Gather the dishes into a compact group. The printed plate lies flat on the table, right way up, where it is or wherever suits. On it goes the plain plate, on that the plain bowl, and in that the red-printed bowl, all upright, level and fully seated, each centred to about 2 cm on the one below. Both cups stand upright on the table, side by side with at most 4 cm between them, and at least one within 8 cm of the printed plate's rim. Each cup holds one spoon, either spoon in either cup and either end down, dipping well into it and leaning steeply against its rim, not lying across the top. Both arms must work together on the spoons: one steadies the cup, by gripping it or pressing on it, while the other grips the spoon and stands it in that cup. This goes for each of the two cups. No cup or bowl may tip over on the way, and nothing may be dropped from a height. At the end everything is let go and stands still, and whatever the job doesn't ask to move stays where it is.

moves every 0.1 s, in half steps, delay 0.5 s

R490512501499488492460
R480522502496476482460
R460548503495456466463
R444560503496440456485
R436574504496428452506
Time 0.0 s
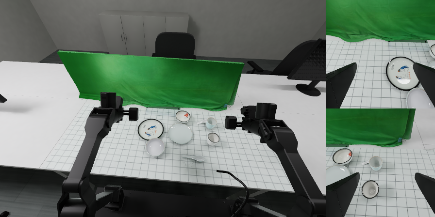C547 R600632356504564577600500495087 L450630368503561579600502494087

R434572506500424450500
R434574506502424450500
R432576504504422451500
R434576504508422453500
R434576504510422455500
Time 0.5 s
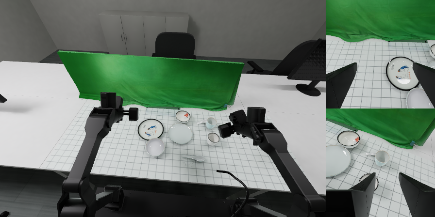C547 R590644357492567574590473534035 L450630368503561579600502494086

R434578504514422455500
R432576504516420458500
R432576506519420460500
R430576506519420460500
R438576507517432468500
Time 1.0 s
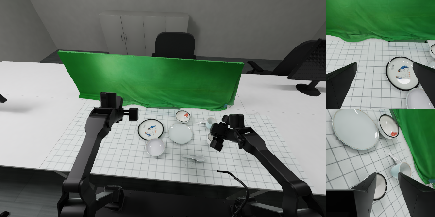C547 R574664358473572564532444577034 L450630368503561579600502494086

R445572511516444477500
R463552513509468487500
R475534512505484494500
R489514507
R496504504
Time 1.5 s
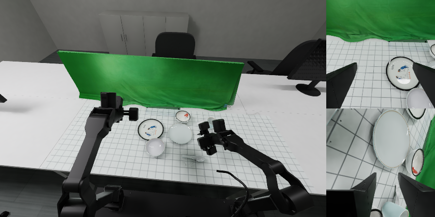C547 R559681359459575552466435568034 L450630368503561579600502494086

hold
hold
hold
R491508509
R481516518
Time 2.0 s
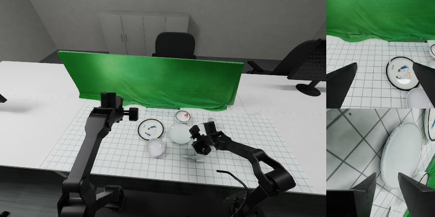C547 R552692361455576547447435555034 L450630368503561579600502494086

R476524522
R474530524
R480524520
R485518513
R495508508
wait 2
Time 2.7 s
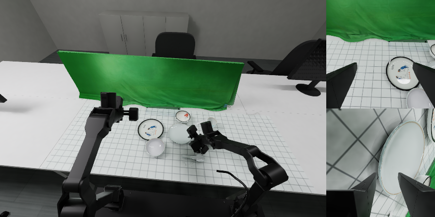C547 R549695364455576547447435555034 L450630368503561579600502494086

hold
hold
hold
hold
hold
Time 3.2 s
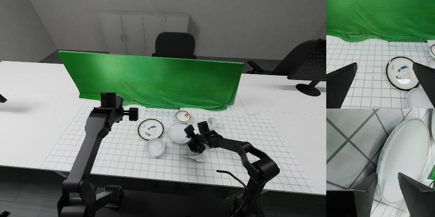C547 R546699367455576547447435555034 L450630368503561579600502494086

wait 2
R500498498500500502467 L507520493494502497460
R502500500500500502467 L517542486487504491460
R500502500500500500481 L532582473475508484460
R500500500500500500489 L545608464466510479479
R500500500500500500489 L551626457460510475500
R502502500500500500489 L553628457458508476500
R499484494506500505490 L553630457456508476500
R497466488513500511490 L555630457456506476500
R484436481524498522490 L547622464462504479500
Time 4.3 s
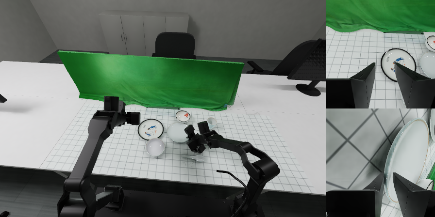C547 R546698367454576547447435554012 L456644363513572568599492490031

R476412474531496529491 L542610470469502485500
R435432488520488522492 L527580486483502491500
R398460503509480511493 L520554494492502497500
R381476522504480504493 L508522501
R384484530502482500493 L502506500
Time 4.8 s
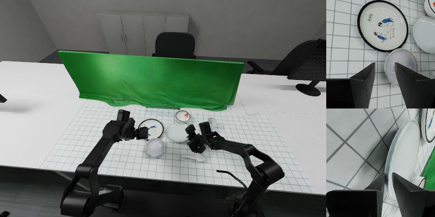C547 R546694366451570552451429550009 L468673353531586541595470491029

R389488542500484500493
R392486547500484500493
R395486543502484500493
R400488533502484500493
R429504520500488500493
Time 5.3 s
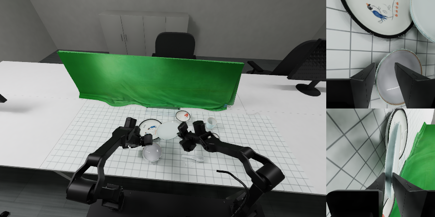C547 R525682366436557552456418536008 L473688350536588530593464494029

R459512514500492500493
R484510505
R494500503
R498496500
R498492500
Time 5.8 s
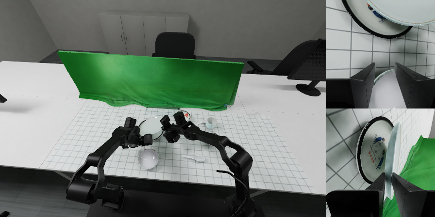C547 R500681375430557543451418530008 L473688350536588530593464494029

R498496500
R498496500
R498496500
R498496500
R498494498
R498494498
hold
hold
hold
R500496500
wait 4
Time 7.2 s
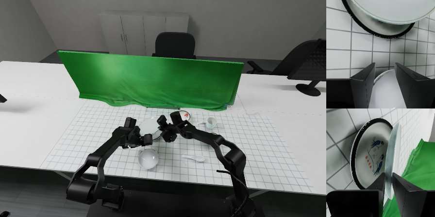C547 R497683377429558541450418529008 L473688350536588530593464494029

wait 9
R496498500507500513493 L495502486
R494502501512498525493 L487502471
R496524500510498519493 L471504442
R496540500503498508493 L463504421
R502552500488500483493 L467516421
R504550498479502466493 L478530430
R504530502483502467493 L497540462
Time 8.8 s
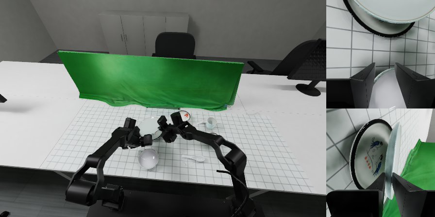C547 R496683377425550543457413525008 L472688347536588530593464495029

R504532498486500473494 L511544489
R502522498493500487493 L514534503
R504514498495500494493 L510524503
R502510498 L504512502
R502506502 L500504500
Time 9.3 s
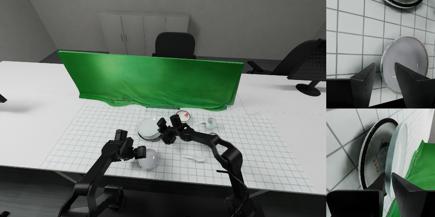C547 R496691377429559539449419530008 L466691332536588530593464494029

R500506500
R500508498
R502508498
R502506498
R502508498
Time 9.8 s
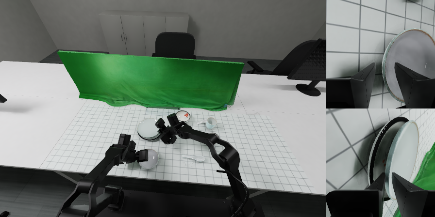C547 R496693377435566537442425533008 L468697331536588530593464494029

R502508498
R502508498
R502506500
R502506500
R502504500
R502504500
R502504500
R502506500
R500504500
R500504500
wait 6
R502502500500500498514 L502500500500500500470
R500500500500500500511 L500502500500500500470
R500500500500500500510 L500502500500500500485
L500500500500500500495
L500500500498500500495
R500494500 L500500500500500500495
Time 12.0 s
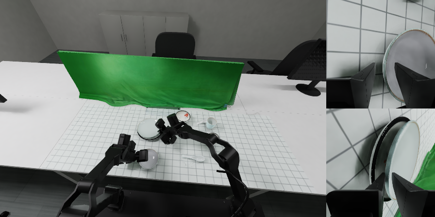C547 R496694377435567536442425533008 L468697331536588530593464494022

hold
hold
hold
R513490493
R529488483
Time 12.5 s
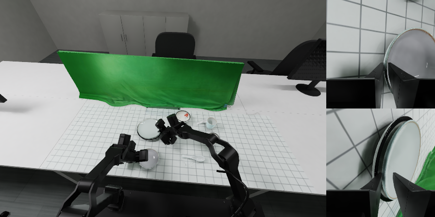C547 R497695377436567536442426534018 L468698331536588530593464494005

R554472493489518507500 L500484500
R569456508475538516500 L500466500
R573458532462558525500 L499442530500498500495
R568466548454570530500 L497430556500494500495
R569470556453574534500 L496436589502492500495
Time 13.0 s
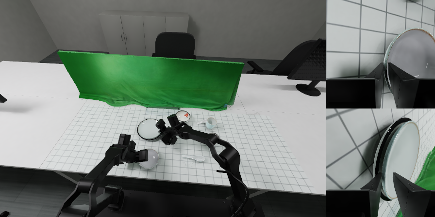C547 R499694375436568536442426534018 L468698331536588530593464494005

R567470554453574538500 L497452605502492500495
R567468556455574540500 L498470617502492500495
R565466557457574542500 L498482619502492500495
R561482553463568537500 L496494619502492498495
R552494550469560535500 L496502619502492500495
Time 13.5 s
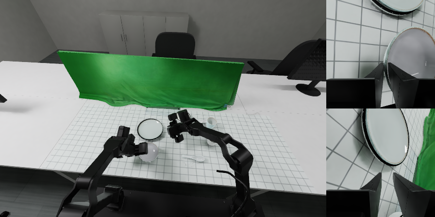C547 R515685381441567545477433571018 L468687339535588530593464497005

R531514533480536522500 L496506611502492500495
R514526521491516511500 L497510603502492500495
R503522510 L498516570
R500508502 L499518540
L501510516
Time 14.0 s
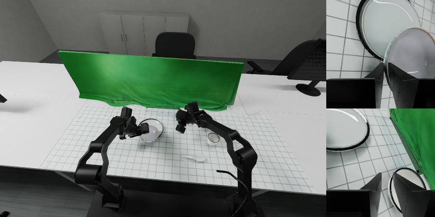C547 R532679397453568556551468580018 L466683370533588533593464504005

L503502506
L500498504
hold
L500496502
hold
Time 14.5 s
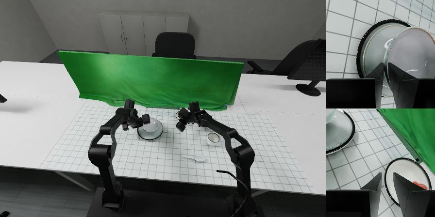C547 R534683399454568557558474578018 L466687384531588535593464507005

hold
R499514506500500500513 L504510498
R497526508500500500513 L507520493
R497540512 L505526494
R497548516 L502524496
R499538514 L500512500
R499526510
R498512504
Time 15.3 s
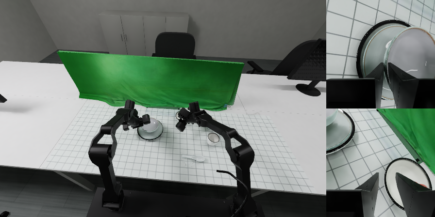C547 R534684400453568557558474577029 L466689385531588535593464507005

R500504502
hold
hold
hold
hold
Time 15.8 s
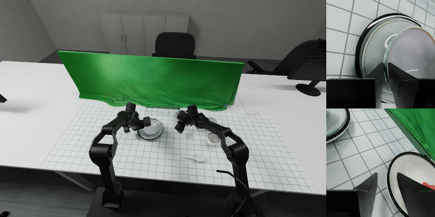C547 R533693402454568557558475578030 L467692384531588535593464507005

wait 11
R498500498500500500470 L500502500500500498531
R500500500500500500470 L498502500500498498531
R500500500500500500485 L500500500500500498526
hold
hold
hold
hold
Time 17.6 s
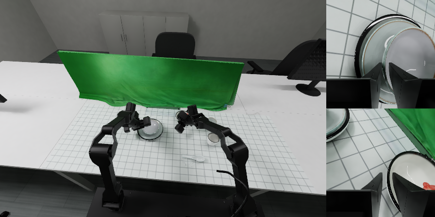C547 R533693402454568557558475578005 L467692384532588536593463507032

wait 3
L494484497
L485466493
L503448466508508503500
L525440440516516505500
R500484500 L557456413522528504500
R500466498 L574470401526534502500
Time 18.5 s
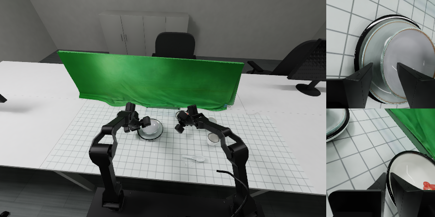C547 R533693402454568557558475578005 L467692384533588535592463507036

R475452484500494500496 L583478396528538502500
R449440472500490500496 L585476396528540502500
R420450457500484500496 L583476396528542500500
R405464450500480502496 L583476394530544497500
R401466446500478500496 L583476394530546495500
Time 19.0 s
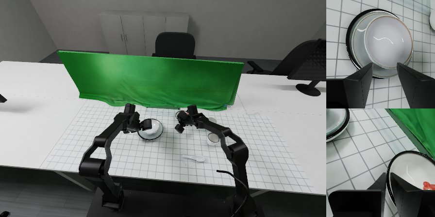C547 R533692402454568556558475578005 L473680371536584541593465490036

R403460446502478500496 L583476396530548493500
R405456446502480500496 L583474396527550490500
R405456448502480502496 L581474395527552490500
R403466448500480502496 L576474403525548488500
R399482444500478500496 L570478410521544488500
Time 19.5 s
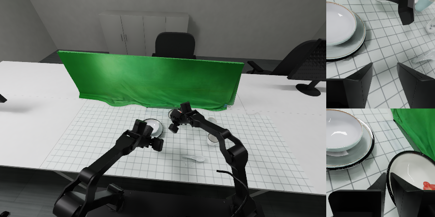C547 R514681392446569549546475585005 L497673343555571544579473445036

R407500450500480500496 L551484435515530491500
R416510455500482500496 L536488455511522493500
R443514469500488500496 L516496481506510495500
R466516483502492500496 L505498494
R488506495
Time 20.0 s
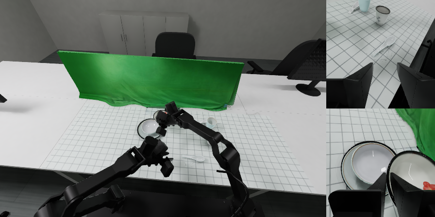C547 R490673379438568539530475592005 L517666319577556530546483413036

hold
hold
hold
hold
hold
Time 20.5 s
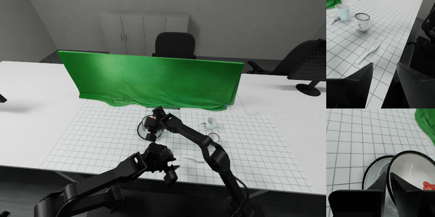C547 R478676372435569533521475594005 L522665313582552525537486408036

hold
R500512500
R502526502498500500496
R500538504
R500544502
R500536502
R500528500
R498510500
R500504500
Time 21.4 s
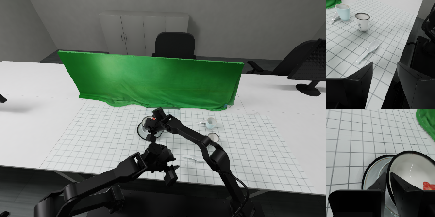C547 R478680372435568532521475595005 L522665313582552525537486408036

hold
hold
hold
R500502500498500500532 L500500498500500500540
R502502500498500500532 L500500500500500500540
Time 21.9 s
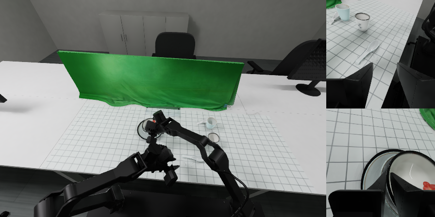C547 R478685373435568532521475595005 L522665313582552525537486408036

R500500500500500500526 L500500500498500500536
R502504500 L500500500500500500514
hold
R500504500
R500506500
R500504500
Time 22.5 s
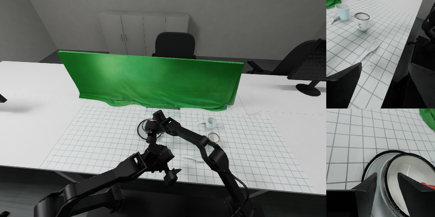C547 R478685373434568532521475595038 L522665313582552525537486408082

R500504500
R500506500
R503486494
R507466487
R546448502500512504500
R580440517501520510500
R612454539501530516500
R625466551502534520500
R629474553502536520500 L515504515
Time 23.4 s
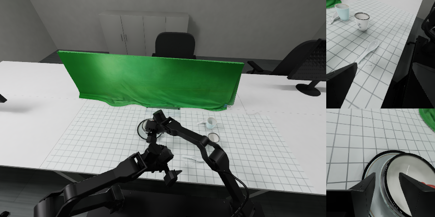C547 R478682372434568532521475595037 L522665313582552524536486408086

R631474555502536520500 L532512527504500498500
R633472555504536520500 L561520553509498493500
R631470555506536520500 L582528571513498491500
R631470553506536520500 L596534584513498489500
R631468555508536519500 L602534590515498489500
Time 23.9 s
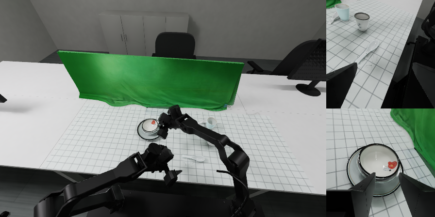C547 R501670379435560548543477587037 L522665313582552525537486408086

R631472553508534519500 L600532590515500489500
R631470553508534519500 L600532590517500488500
R623472548510532517500 L600534590517500490500
R612472545510528517500 L602534588515500491500
R583484533507520513500 L593534574511498491500
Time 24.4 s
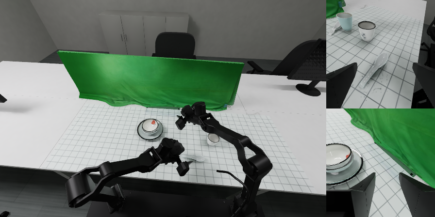C547 R537661394446545571574484566037 L543673331585543530537492408086

R560488525505514510500 L584534563509500493500
R527498512502506504500 L560530541506500497500
R508502503 L540522523
R500506500 L519512508
R498506500 L506504503
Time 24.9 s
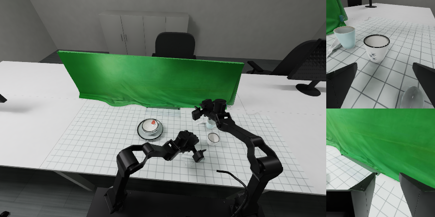C547 R564654405460532586589491545037 L565682351588533534536500407086

R498506500
hold
hold
hold
hold
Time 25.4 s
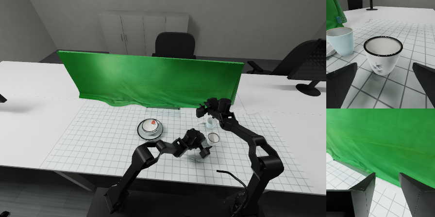C547 R569653407463529588591493541037 L576688358589530535536503407086

L515510507
L531516513
L548522520
L558522523
L548516516
L529510512
L512506505
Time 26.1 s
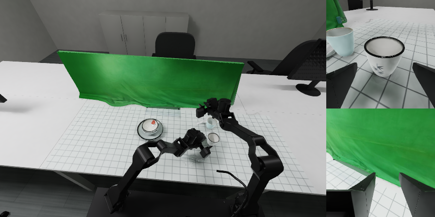C547 R569654407463529588591493541037 L579690360588530536537503407086

L504502502
hold
hold
hold
hold
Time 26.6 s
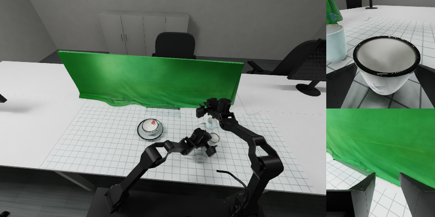C547 R569654407463529588591493541037 L588694363588530535536503407086

hold
hold
hold
hold
hold
hold
hold
hold
hold
L500496502
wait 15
L500500500500500500469
L500500502500500500469
L500500500500500500482
L500500500500500500491
L500500500500500500491
L500502500500500500491
hold
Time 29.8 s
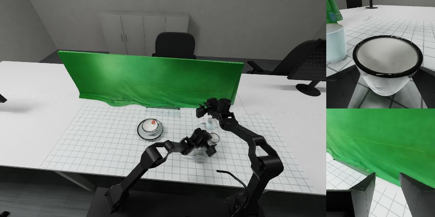C547 R569654407463529588591493541037 L588694363588531536536503407068

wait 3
L500484498
L498468498
L466460497500496500490
L433460494500492498490
L403482492500490500490
L389500492500488500490
L383508490500486500490
L385510488500486500490
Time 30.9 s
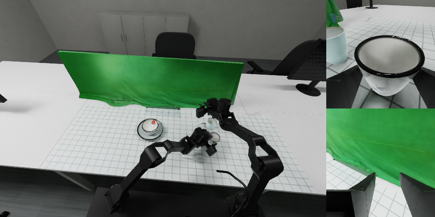C547 R569654407463529588591493541037 L587691363588531536537503407064

L385506490500488500490
L385506490500488500490
L383508490500488500490
L385508488500488500490
L385508488500488500490
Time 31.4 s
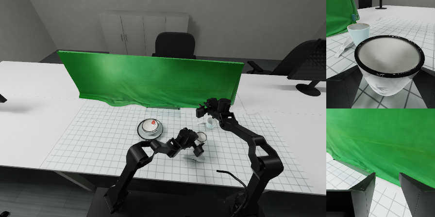C547 R569654407463529588591493541037 L559688360584531545547503412064

L387508490502486500490
L417516493502490500490
L447524495500494500490
L478524498
L494524499
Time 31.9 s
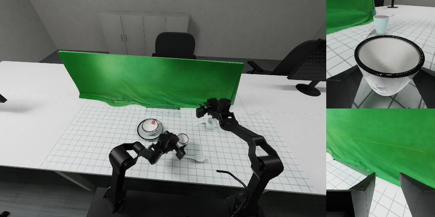C547 R569654407463529588591493541037 L530689358578531554557502418064

L500512500
hold
hold
hold
hold
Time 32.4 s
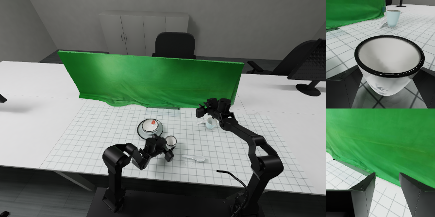C547 R569654407463529588591493541037 L517693357575531559561502421064

R509512489500502500540 L500502500500500500523
R520522480500504502540 L500502500500500500523
R539546461502508504536 L500502498500500500516
R556560447505512506514
R563576434505514506500 L485492489
R566578430505514508500 L472490476
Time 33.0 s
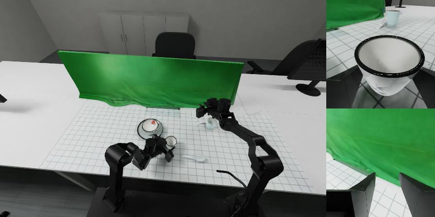C547 R569654407463530588591493541044 L517694357575530559561502421067

R570578430505516508500 L455472448497504510500
R570580428505516508500 L443456427496510520500
R556576449505514506500 L470452412490526543500
R543574468504512504500 L504448409485542560500
R522552496502508502500 L557450445485554563500
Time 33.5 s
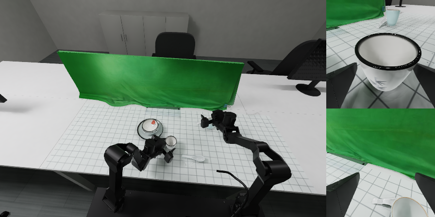C547 R582670393471526592595496531087 L515694354575531559561502421086

R505532514 L591458484487558557500
R497512516 L611480508488558551500
R499502506 L613508506486560551500
L597540504488552543500
L582554501491544533500
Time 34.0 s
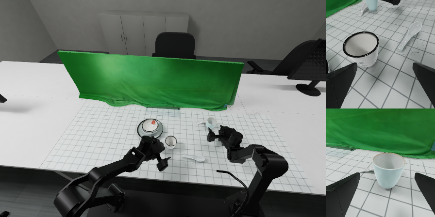C547 R595687382481521596598500520087 L512682336570563533534511407086

L550554502494524519500
L526544502497512508500
L508520501
L504506502
hold
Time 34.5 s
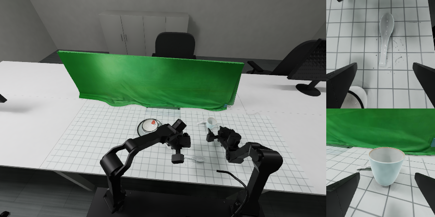C547 R595689384481521596598500519087 L538687337546589496485503401086

hold
L502498500500500500460
L502498500500500500460
L500500500500500500463
L500498500500500500485
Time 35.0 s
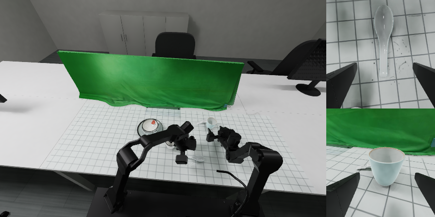C547 R595689384481521596598500519087 L541692337542590492479501402086

L500500498500500500506
L502498500
L502498500
hold
L504512502
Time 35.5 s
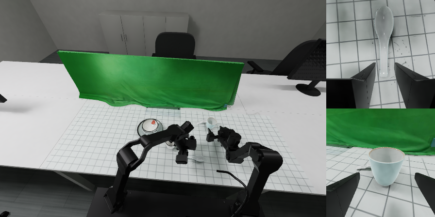C547 R595689384481521596598500519087 L541692337542590492479501402035

L506528501
L508544499
L512550499
L508540497
L506524499
L504510500
L502504500
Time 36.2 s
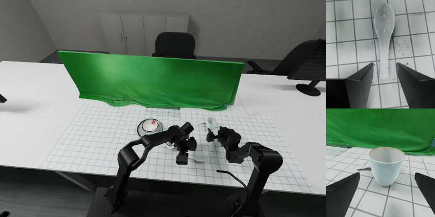C547 R595689384481521596598500519087 L542696337542590492479501402035

hold
hold
hold
R498504518 L500500500502500500465
R491506535502500500500 L500500500502500500465
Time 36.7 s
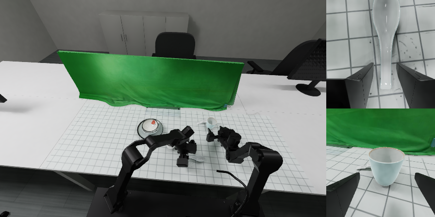C547 R595689384481521596598500519087 L543703337542590492479501402035

R491514553 L498502498500500500480
R489524559 L500500498500500500488
R492518549 L500502498500500500487
R495512531 L500502500498500500488
R497506512 L500482498
R496502504 L500462498
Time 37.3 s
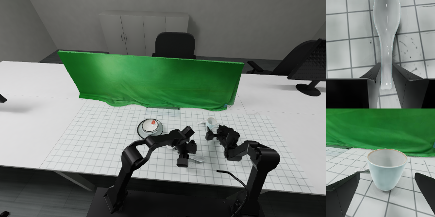C547 R594690388481521596598500520087 L543703337543590493479502402013

L497434508524520494490
L493416517547540486490
L488418525569556484490
L488424527577562485490
L486426529584560493490
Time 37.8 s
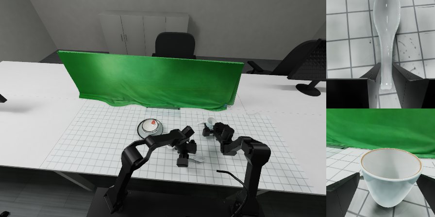C547 R592694397481521596598499520087 L543701337542590492479501402013

L487426531588558496490
L488424529590554500490
L486424529591550506490
L485422531595544512490
L485422531596538514490
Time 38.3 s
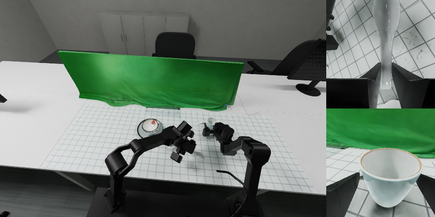C547 R592694397481521596598499519087 L541680342555582517443551436013

L484424529596532520490
L484420529598528524490
L486428527591520526490
L486434525582512525490
L491464517556506517490
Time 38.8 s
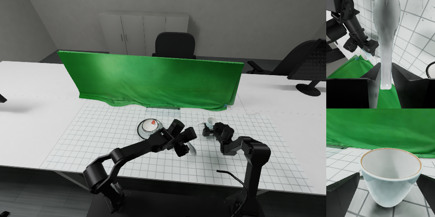C547 R592694397481521596598499519087 L538662349565559547427567517013

L495486510537502513490
L498498504514500505490
hold
hold
hold
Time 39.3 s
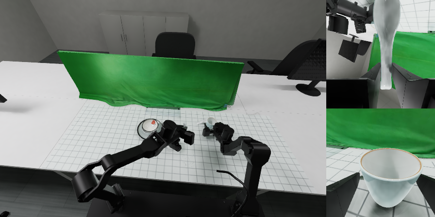C547 R592694397481521596598499519087 L535647356567532567426524563013

hold
hold
hold
R500502500500500500465
R500500500502500500465
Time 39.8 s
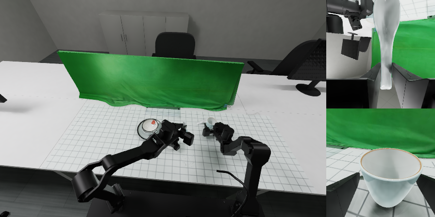C547 R592694397481521596598499519087 L535646357566527570426514565013

R502500500500500500479
R502500500500500500490
R500500500500500500491
R500500500500500500491
hold
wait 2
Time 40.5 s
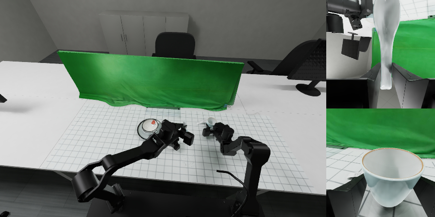C547 R592694397481521596598499519061 L535646357566527570426515565013

hold
R499482494
R499466488
R473460464500488500490
R445466443502478500490
R422490428500472500490
R413504427500474500490
R404506430500474500490
R396504433502472500490
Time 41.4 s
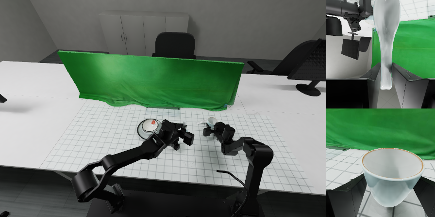C547 R591689394480521596598500521061 L535646357566527570426515565013

R394498433502470500490
R392500431500470500490
R392500433500468500490
R394504433502468500490
R417510449502476500490
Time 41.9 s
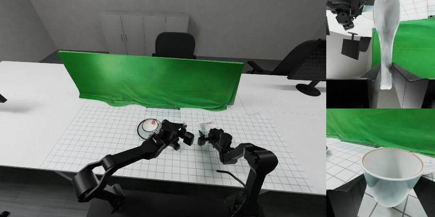C547 R571689378459521589591500541061 L535646357566527570426515565013

R443518463502482502490
R472524482500492500490
R492522497
R500512504
hold
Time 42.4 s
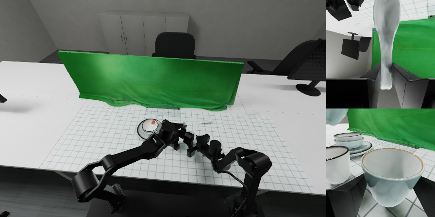C547 R545690361437521575577500564061 L535646357566527570426515565013

hold
hold
hold
hold
L506514505
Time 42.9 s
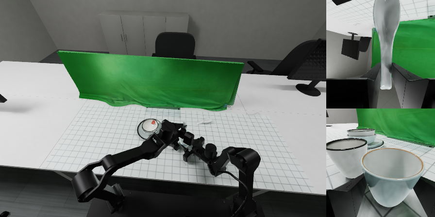C547 R539694358433521571573500569061 L535646357566527570426515565013

L513528511
L515556513
L515574513
L511586507
L506586503
L504572504
L504560502
L504542502
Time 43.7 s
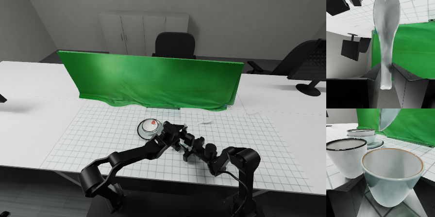C547 R539694358433521571573500569061 L538656359566528570426514565013

L502530502
L500514502
L498504502
hold
hold
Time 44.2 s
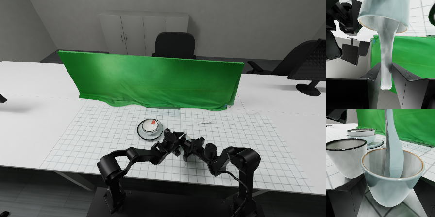C547 R539694358433521571573500568061 L539674359567528569426514565013

hold
hold
L500498500502500500520
L500498500502500500520
L500502498500500500518
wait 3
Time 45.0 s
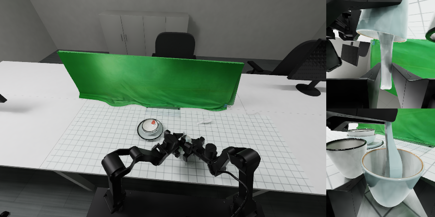C547 R539694358433521571573500568061 L539675359567527569426515565013

hold
hold
hold
hold
hold
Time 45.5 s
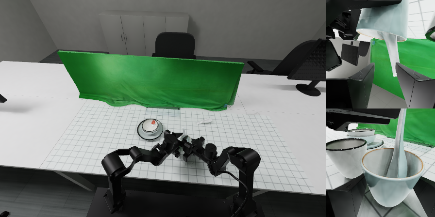C547 R539694358433521571573500568061 L539675359567527570426515565032

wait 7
R500500500500500500526 L489494487500500500540
R500500498500498500526 L478490476500500500540
R500498500500500500519 L461476461485498487540
L446466454470494473518
R513496487 L449470464446488452505
R524490476 L458480480433484440500
R553480459492508501500 L465484489426482434500
R576470449482518500500 L467490491426480436500
R596480472460540501500 L469496491426480438500
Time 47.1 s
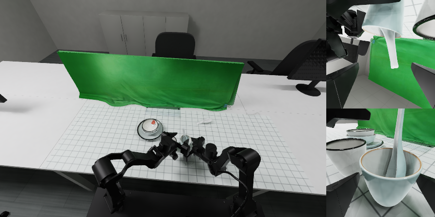C547 R539694358433521571573500568087 L531670353567528569426527561087

R602494493442556503500 L469500489424478438500
R593510530438564501500 L467508491424478438500
R583520555442564499500 L467514491424476438500
R566524587449562496500 L469522491425474440500
R553524604455558494500 L469526491423474440500
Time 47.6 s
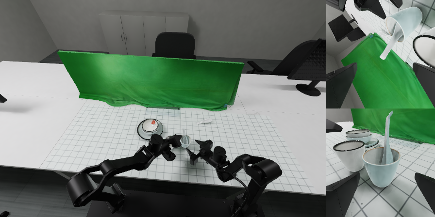C547 R553688350443529577581507558087 L522666349570531564451586512086

R540512615461552491500 L469534491423474440500
R534490619469546489500 L467540493423472440500
R531472624475542488500 L469546493425472442500
R527464622479538490500 L471550494425472444500
R524470610481532490500 L482554500435474447500
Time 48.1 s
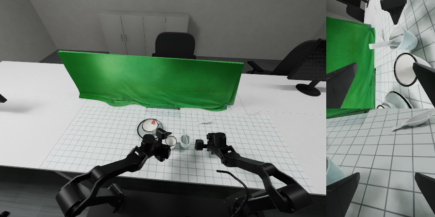C547 R572693365487568572598520500087 L514670347572534560505584447086

R523480598485530489500 L490556505446476451500
R517502559489520493500 L503544510471486466500
R512520523495512494500 L511532513488492479500
R506520503 L511514509499498492500
R502506502 L504504504
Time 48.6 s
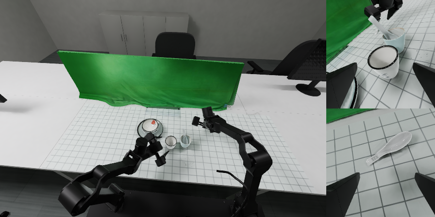C547 R578689392514582556593507465087 L507680346574535558549530418086

hold
hold
hold
hold
R500514502500502502486 L515506511
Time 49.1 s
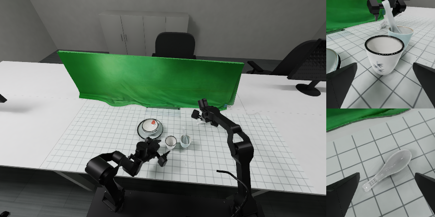C547 R582691402526584547588499453087 L507689348575530559561502421086

R500528504498502502486 L528512522
R505544506 L543516530
R505550508 L547520538
R505538506 L539516531
R502528504 L526512520
R503514488 L513506507
R504506474 L504500504
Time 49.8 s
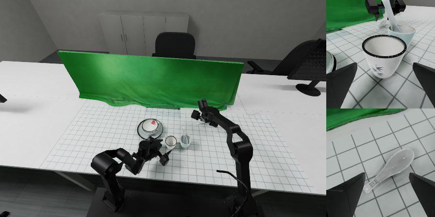C547 R582695403526585547588499453074 L512691352575530559561503421086

R509504459 L500500500
R514504453
R524504452
R530504453
R527502468
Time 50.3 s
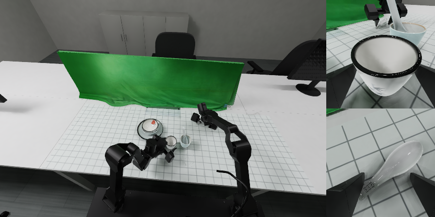C547 R583701401526585547588500452071 L518694356575530559561503421086

R520504480
R511502491
R504502496
R488502505
R475502512
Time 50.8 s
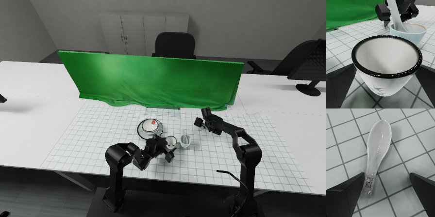C547 R588701392526585547588500452071 L518694356575530559561503421086

R467500517
R467500517
R481500510
R492500503
hold
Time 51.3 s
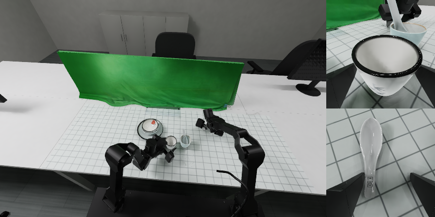C547 R587701391526585547588500453072 L518694356575530559561503421086

hold
hold
hold
hold
hold
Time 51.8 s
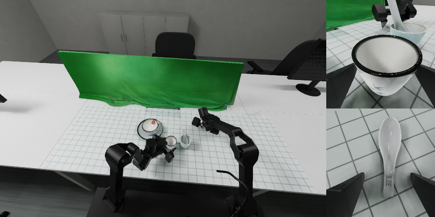C547 R583701393525585547588500453072 L518694356575530559561503421086

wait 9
R500500500500500500460 L500500500500500500468
R500500500500500500460 L500498500502500500468
R502500500500502500460 L500500500502500500483
R500500500500500500465 L500500500500500500491
R498500502500500500486 L500500500500500500491
R498498502500500500488 L500500500500500500491
R500500500500500500489
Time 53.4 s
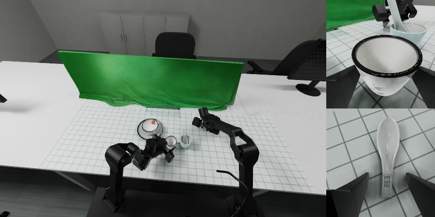C547 R584701393526585547588499452036 L518694356575530559561503421064

R500500500502500500489
hold
hold
hold
hold
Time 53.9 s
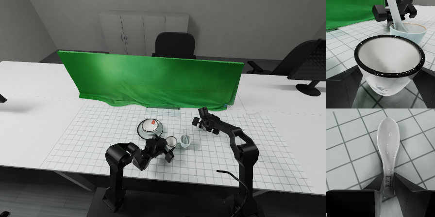C547 R583701393526585546588499452012 L518694356575530559561503421064

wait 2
R500484500
R500466500
R491436485497478492490
R481414471497456484490
R470408456496434472490
R465414449497424466490
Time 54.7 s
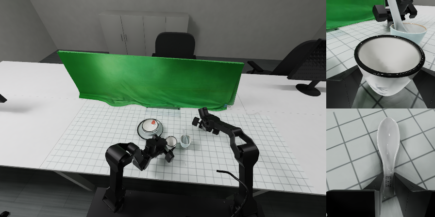C547 R583701393526584547588499452012 L518694356575530559561503421064

R463418445499418462490
R461418445501416460490
R456424452504416457490
R452432456506416455490
R447442462508414455490
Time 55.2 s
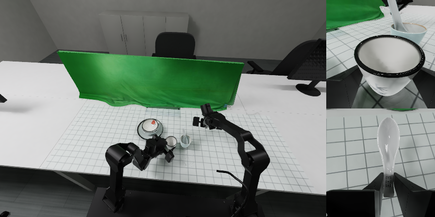C547 R578682386519582553598483490012 L518694356575530559561503421064

R443446469510414453490
R438456477514416451490
R430460484518416450490
R427472488522418450490
R425474492524418450490
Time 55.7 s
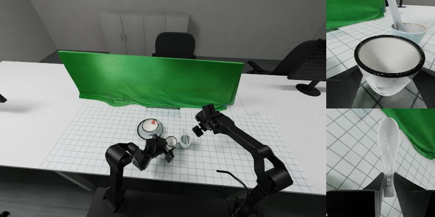C547 R569665375506577563574454549012 L518694356575530559561503421064

R427480490528420447490
R431484488532422447490
R434492484534424447490
R432490480538424447490
R434496476542426446490
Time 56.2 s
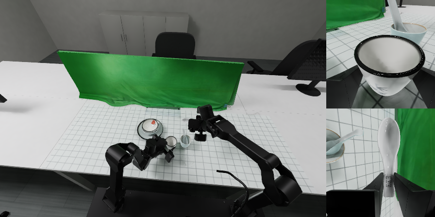C547 R550656370484569571493428569012 L518694356575530559561503421064

R437500473544426446490
R441506471546432448490
R441506469550432450490
R449510472546444456490
R458512476539454463490
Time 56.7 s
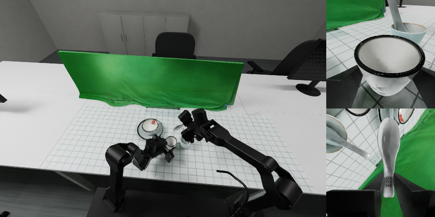C547 R535654367467561572431432526012 L518694356575530559561503421064

R471510484526470478490
R481512492517480486490
R492508497507492493490
R496502498
hold
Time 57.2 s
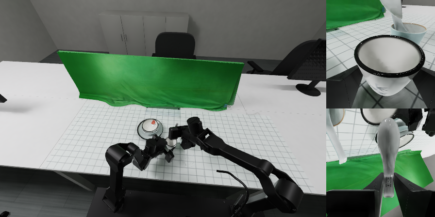C547 R520657359449551569414473456012 L518694356575530559561503421064

hold
hold
hold
R502512502
R500528502
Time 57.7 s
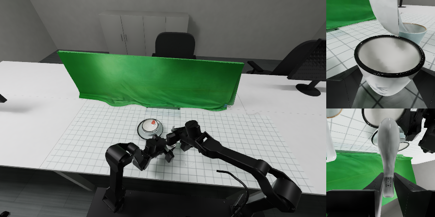C547 R518659357446550568417482447012 L518694356575530559561503421064

R500558502
R498578504
R500576502
R498560502
R498540500
R498528500
R500512498
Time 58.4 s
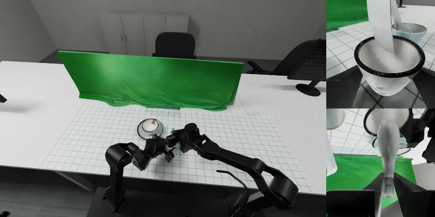C547 R518666358446549568417482447012 L518694356575530559561503421064

R500504500
hold
hold
hold
hold
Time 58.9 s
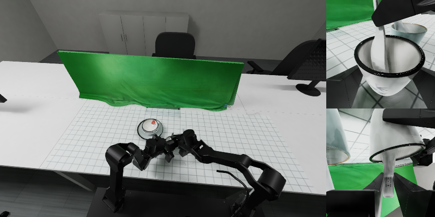C547 R518678358446549568417482447012 L518694356575530559561503421064

R500500500500498500521
R502502500500500500521
R500500498500500500519
hold
hold
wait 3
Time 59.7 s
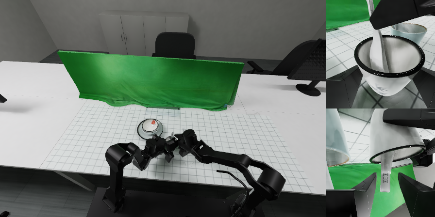C547 R518678358446549568417482447033 L518694356575530559561503421064

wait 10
R507492489500500500540
R516484481500500500540
R539462463500502500540
R556446451500504500519
R549450442500500500506
R531460437500496500500
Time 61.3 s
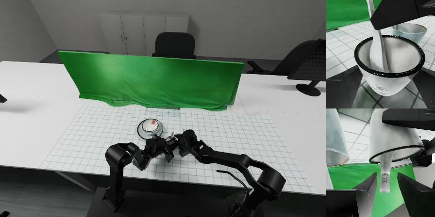C547 R518678358446549568417482447046 L518694356575530559561503421064

R518472450
R515480465498496500500
R509492485
R504498496
hold
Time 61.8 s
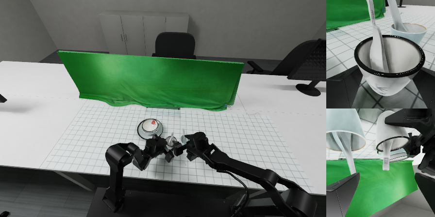C547 R528667346446549568417482447086 L518694356575530559561503421064

hold
hold
L500500500500500500523
L500500500500500500523
L500500500500500500516
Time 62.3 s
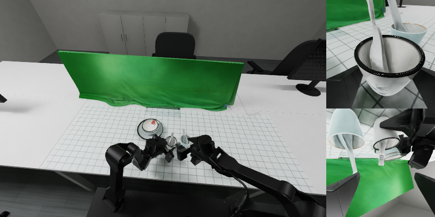C547 R530664341445550567418482446086 L518694356575530559561503421064

hold
hold
hold
hold
hold
hold
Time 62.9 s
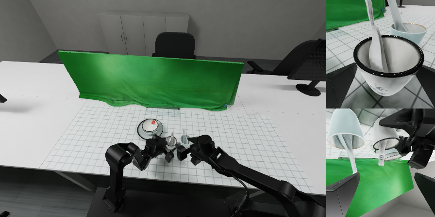C547 R530664341445550567418482446086 L518694356575530559561503421086

L487496491
L476492480
L450478460496500502500
L431466446494498505500
L431462444485492509500
L439460449479488514500
L457472462483490512500
L470480477492494505500
L487490489
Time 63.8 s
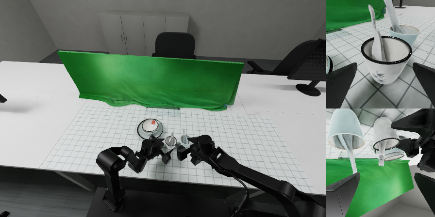C547 R530664341445550567418482446086 L509689350574532559562502422086

L496496496
hold
hold
hold
hold
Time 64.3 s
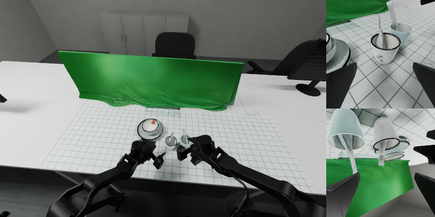C547 R530664341445550567418482446086 L499682342568542560567499426086

hold
hold
hold
hold
hold
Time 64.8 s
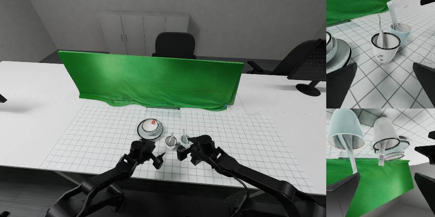C547 R530664341445550567418482446086 L499682342568542560567499426086

hold
hold
hold
hold
hold
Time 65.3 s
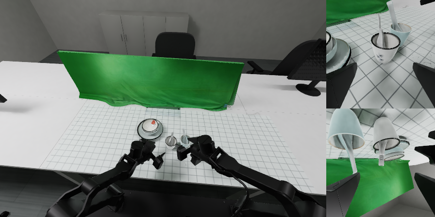C547 R530664341445550567418482446086 L499682341568542560567499426086

hold
hold
hold
hold
hold
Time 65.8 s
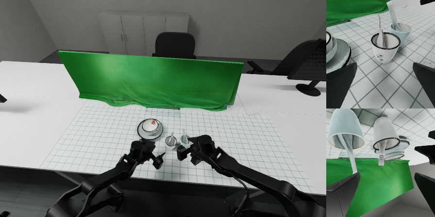C547 R530664341445550567418482446086 L499682341568542560567499426086

done
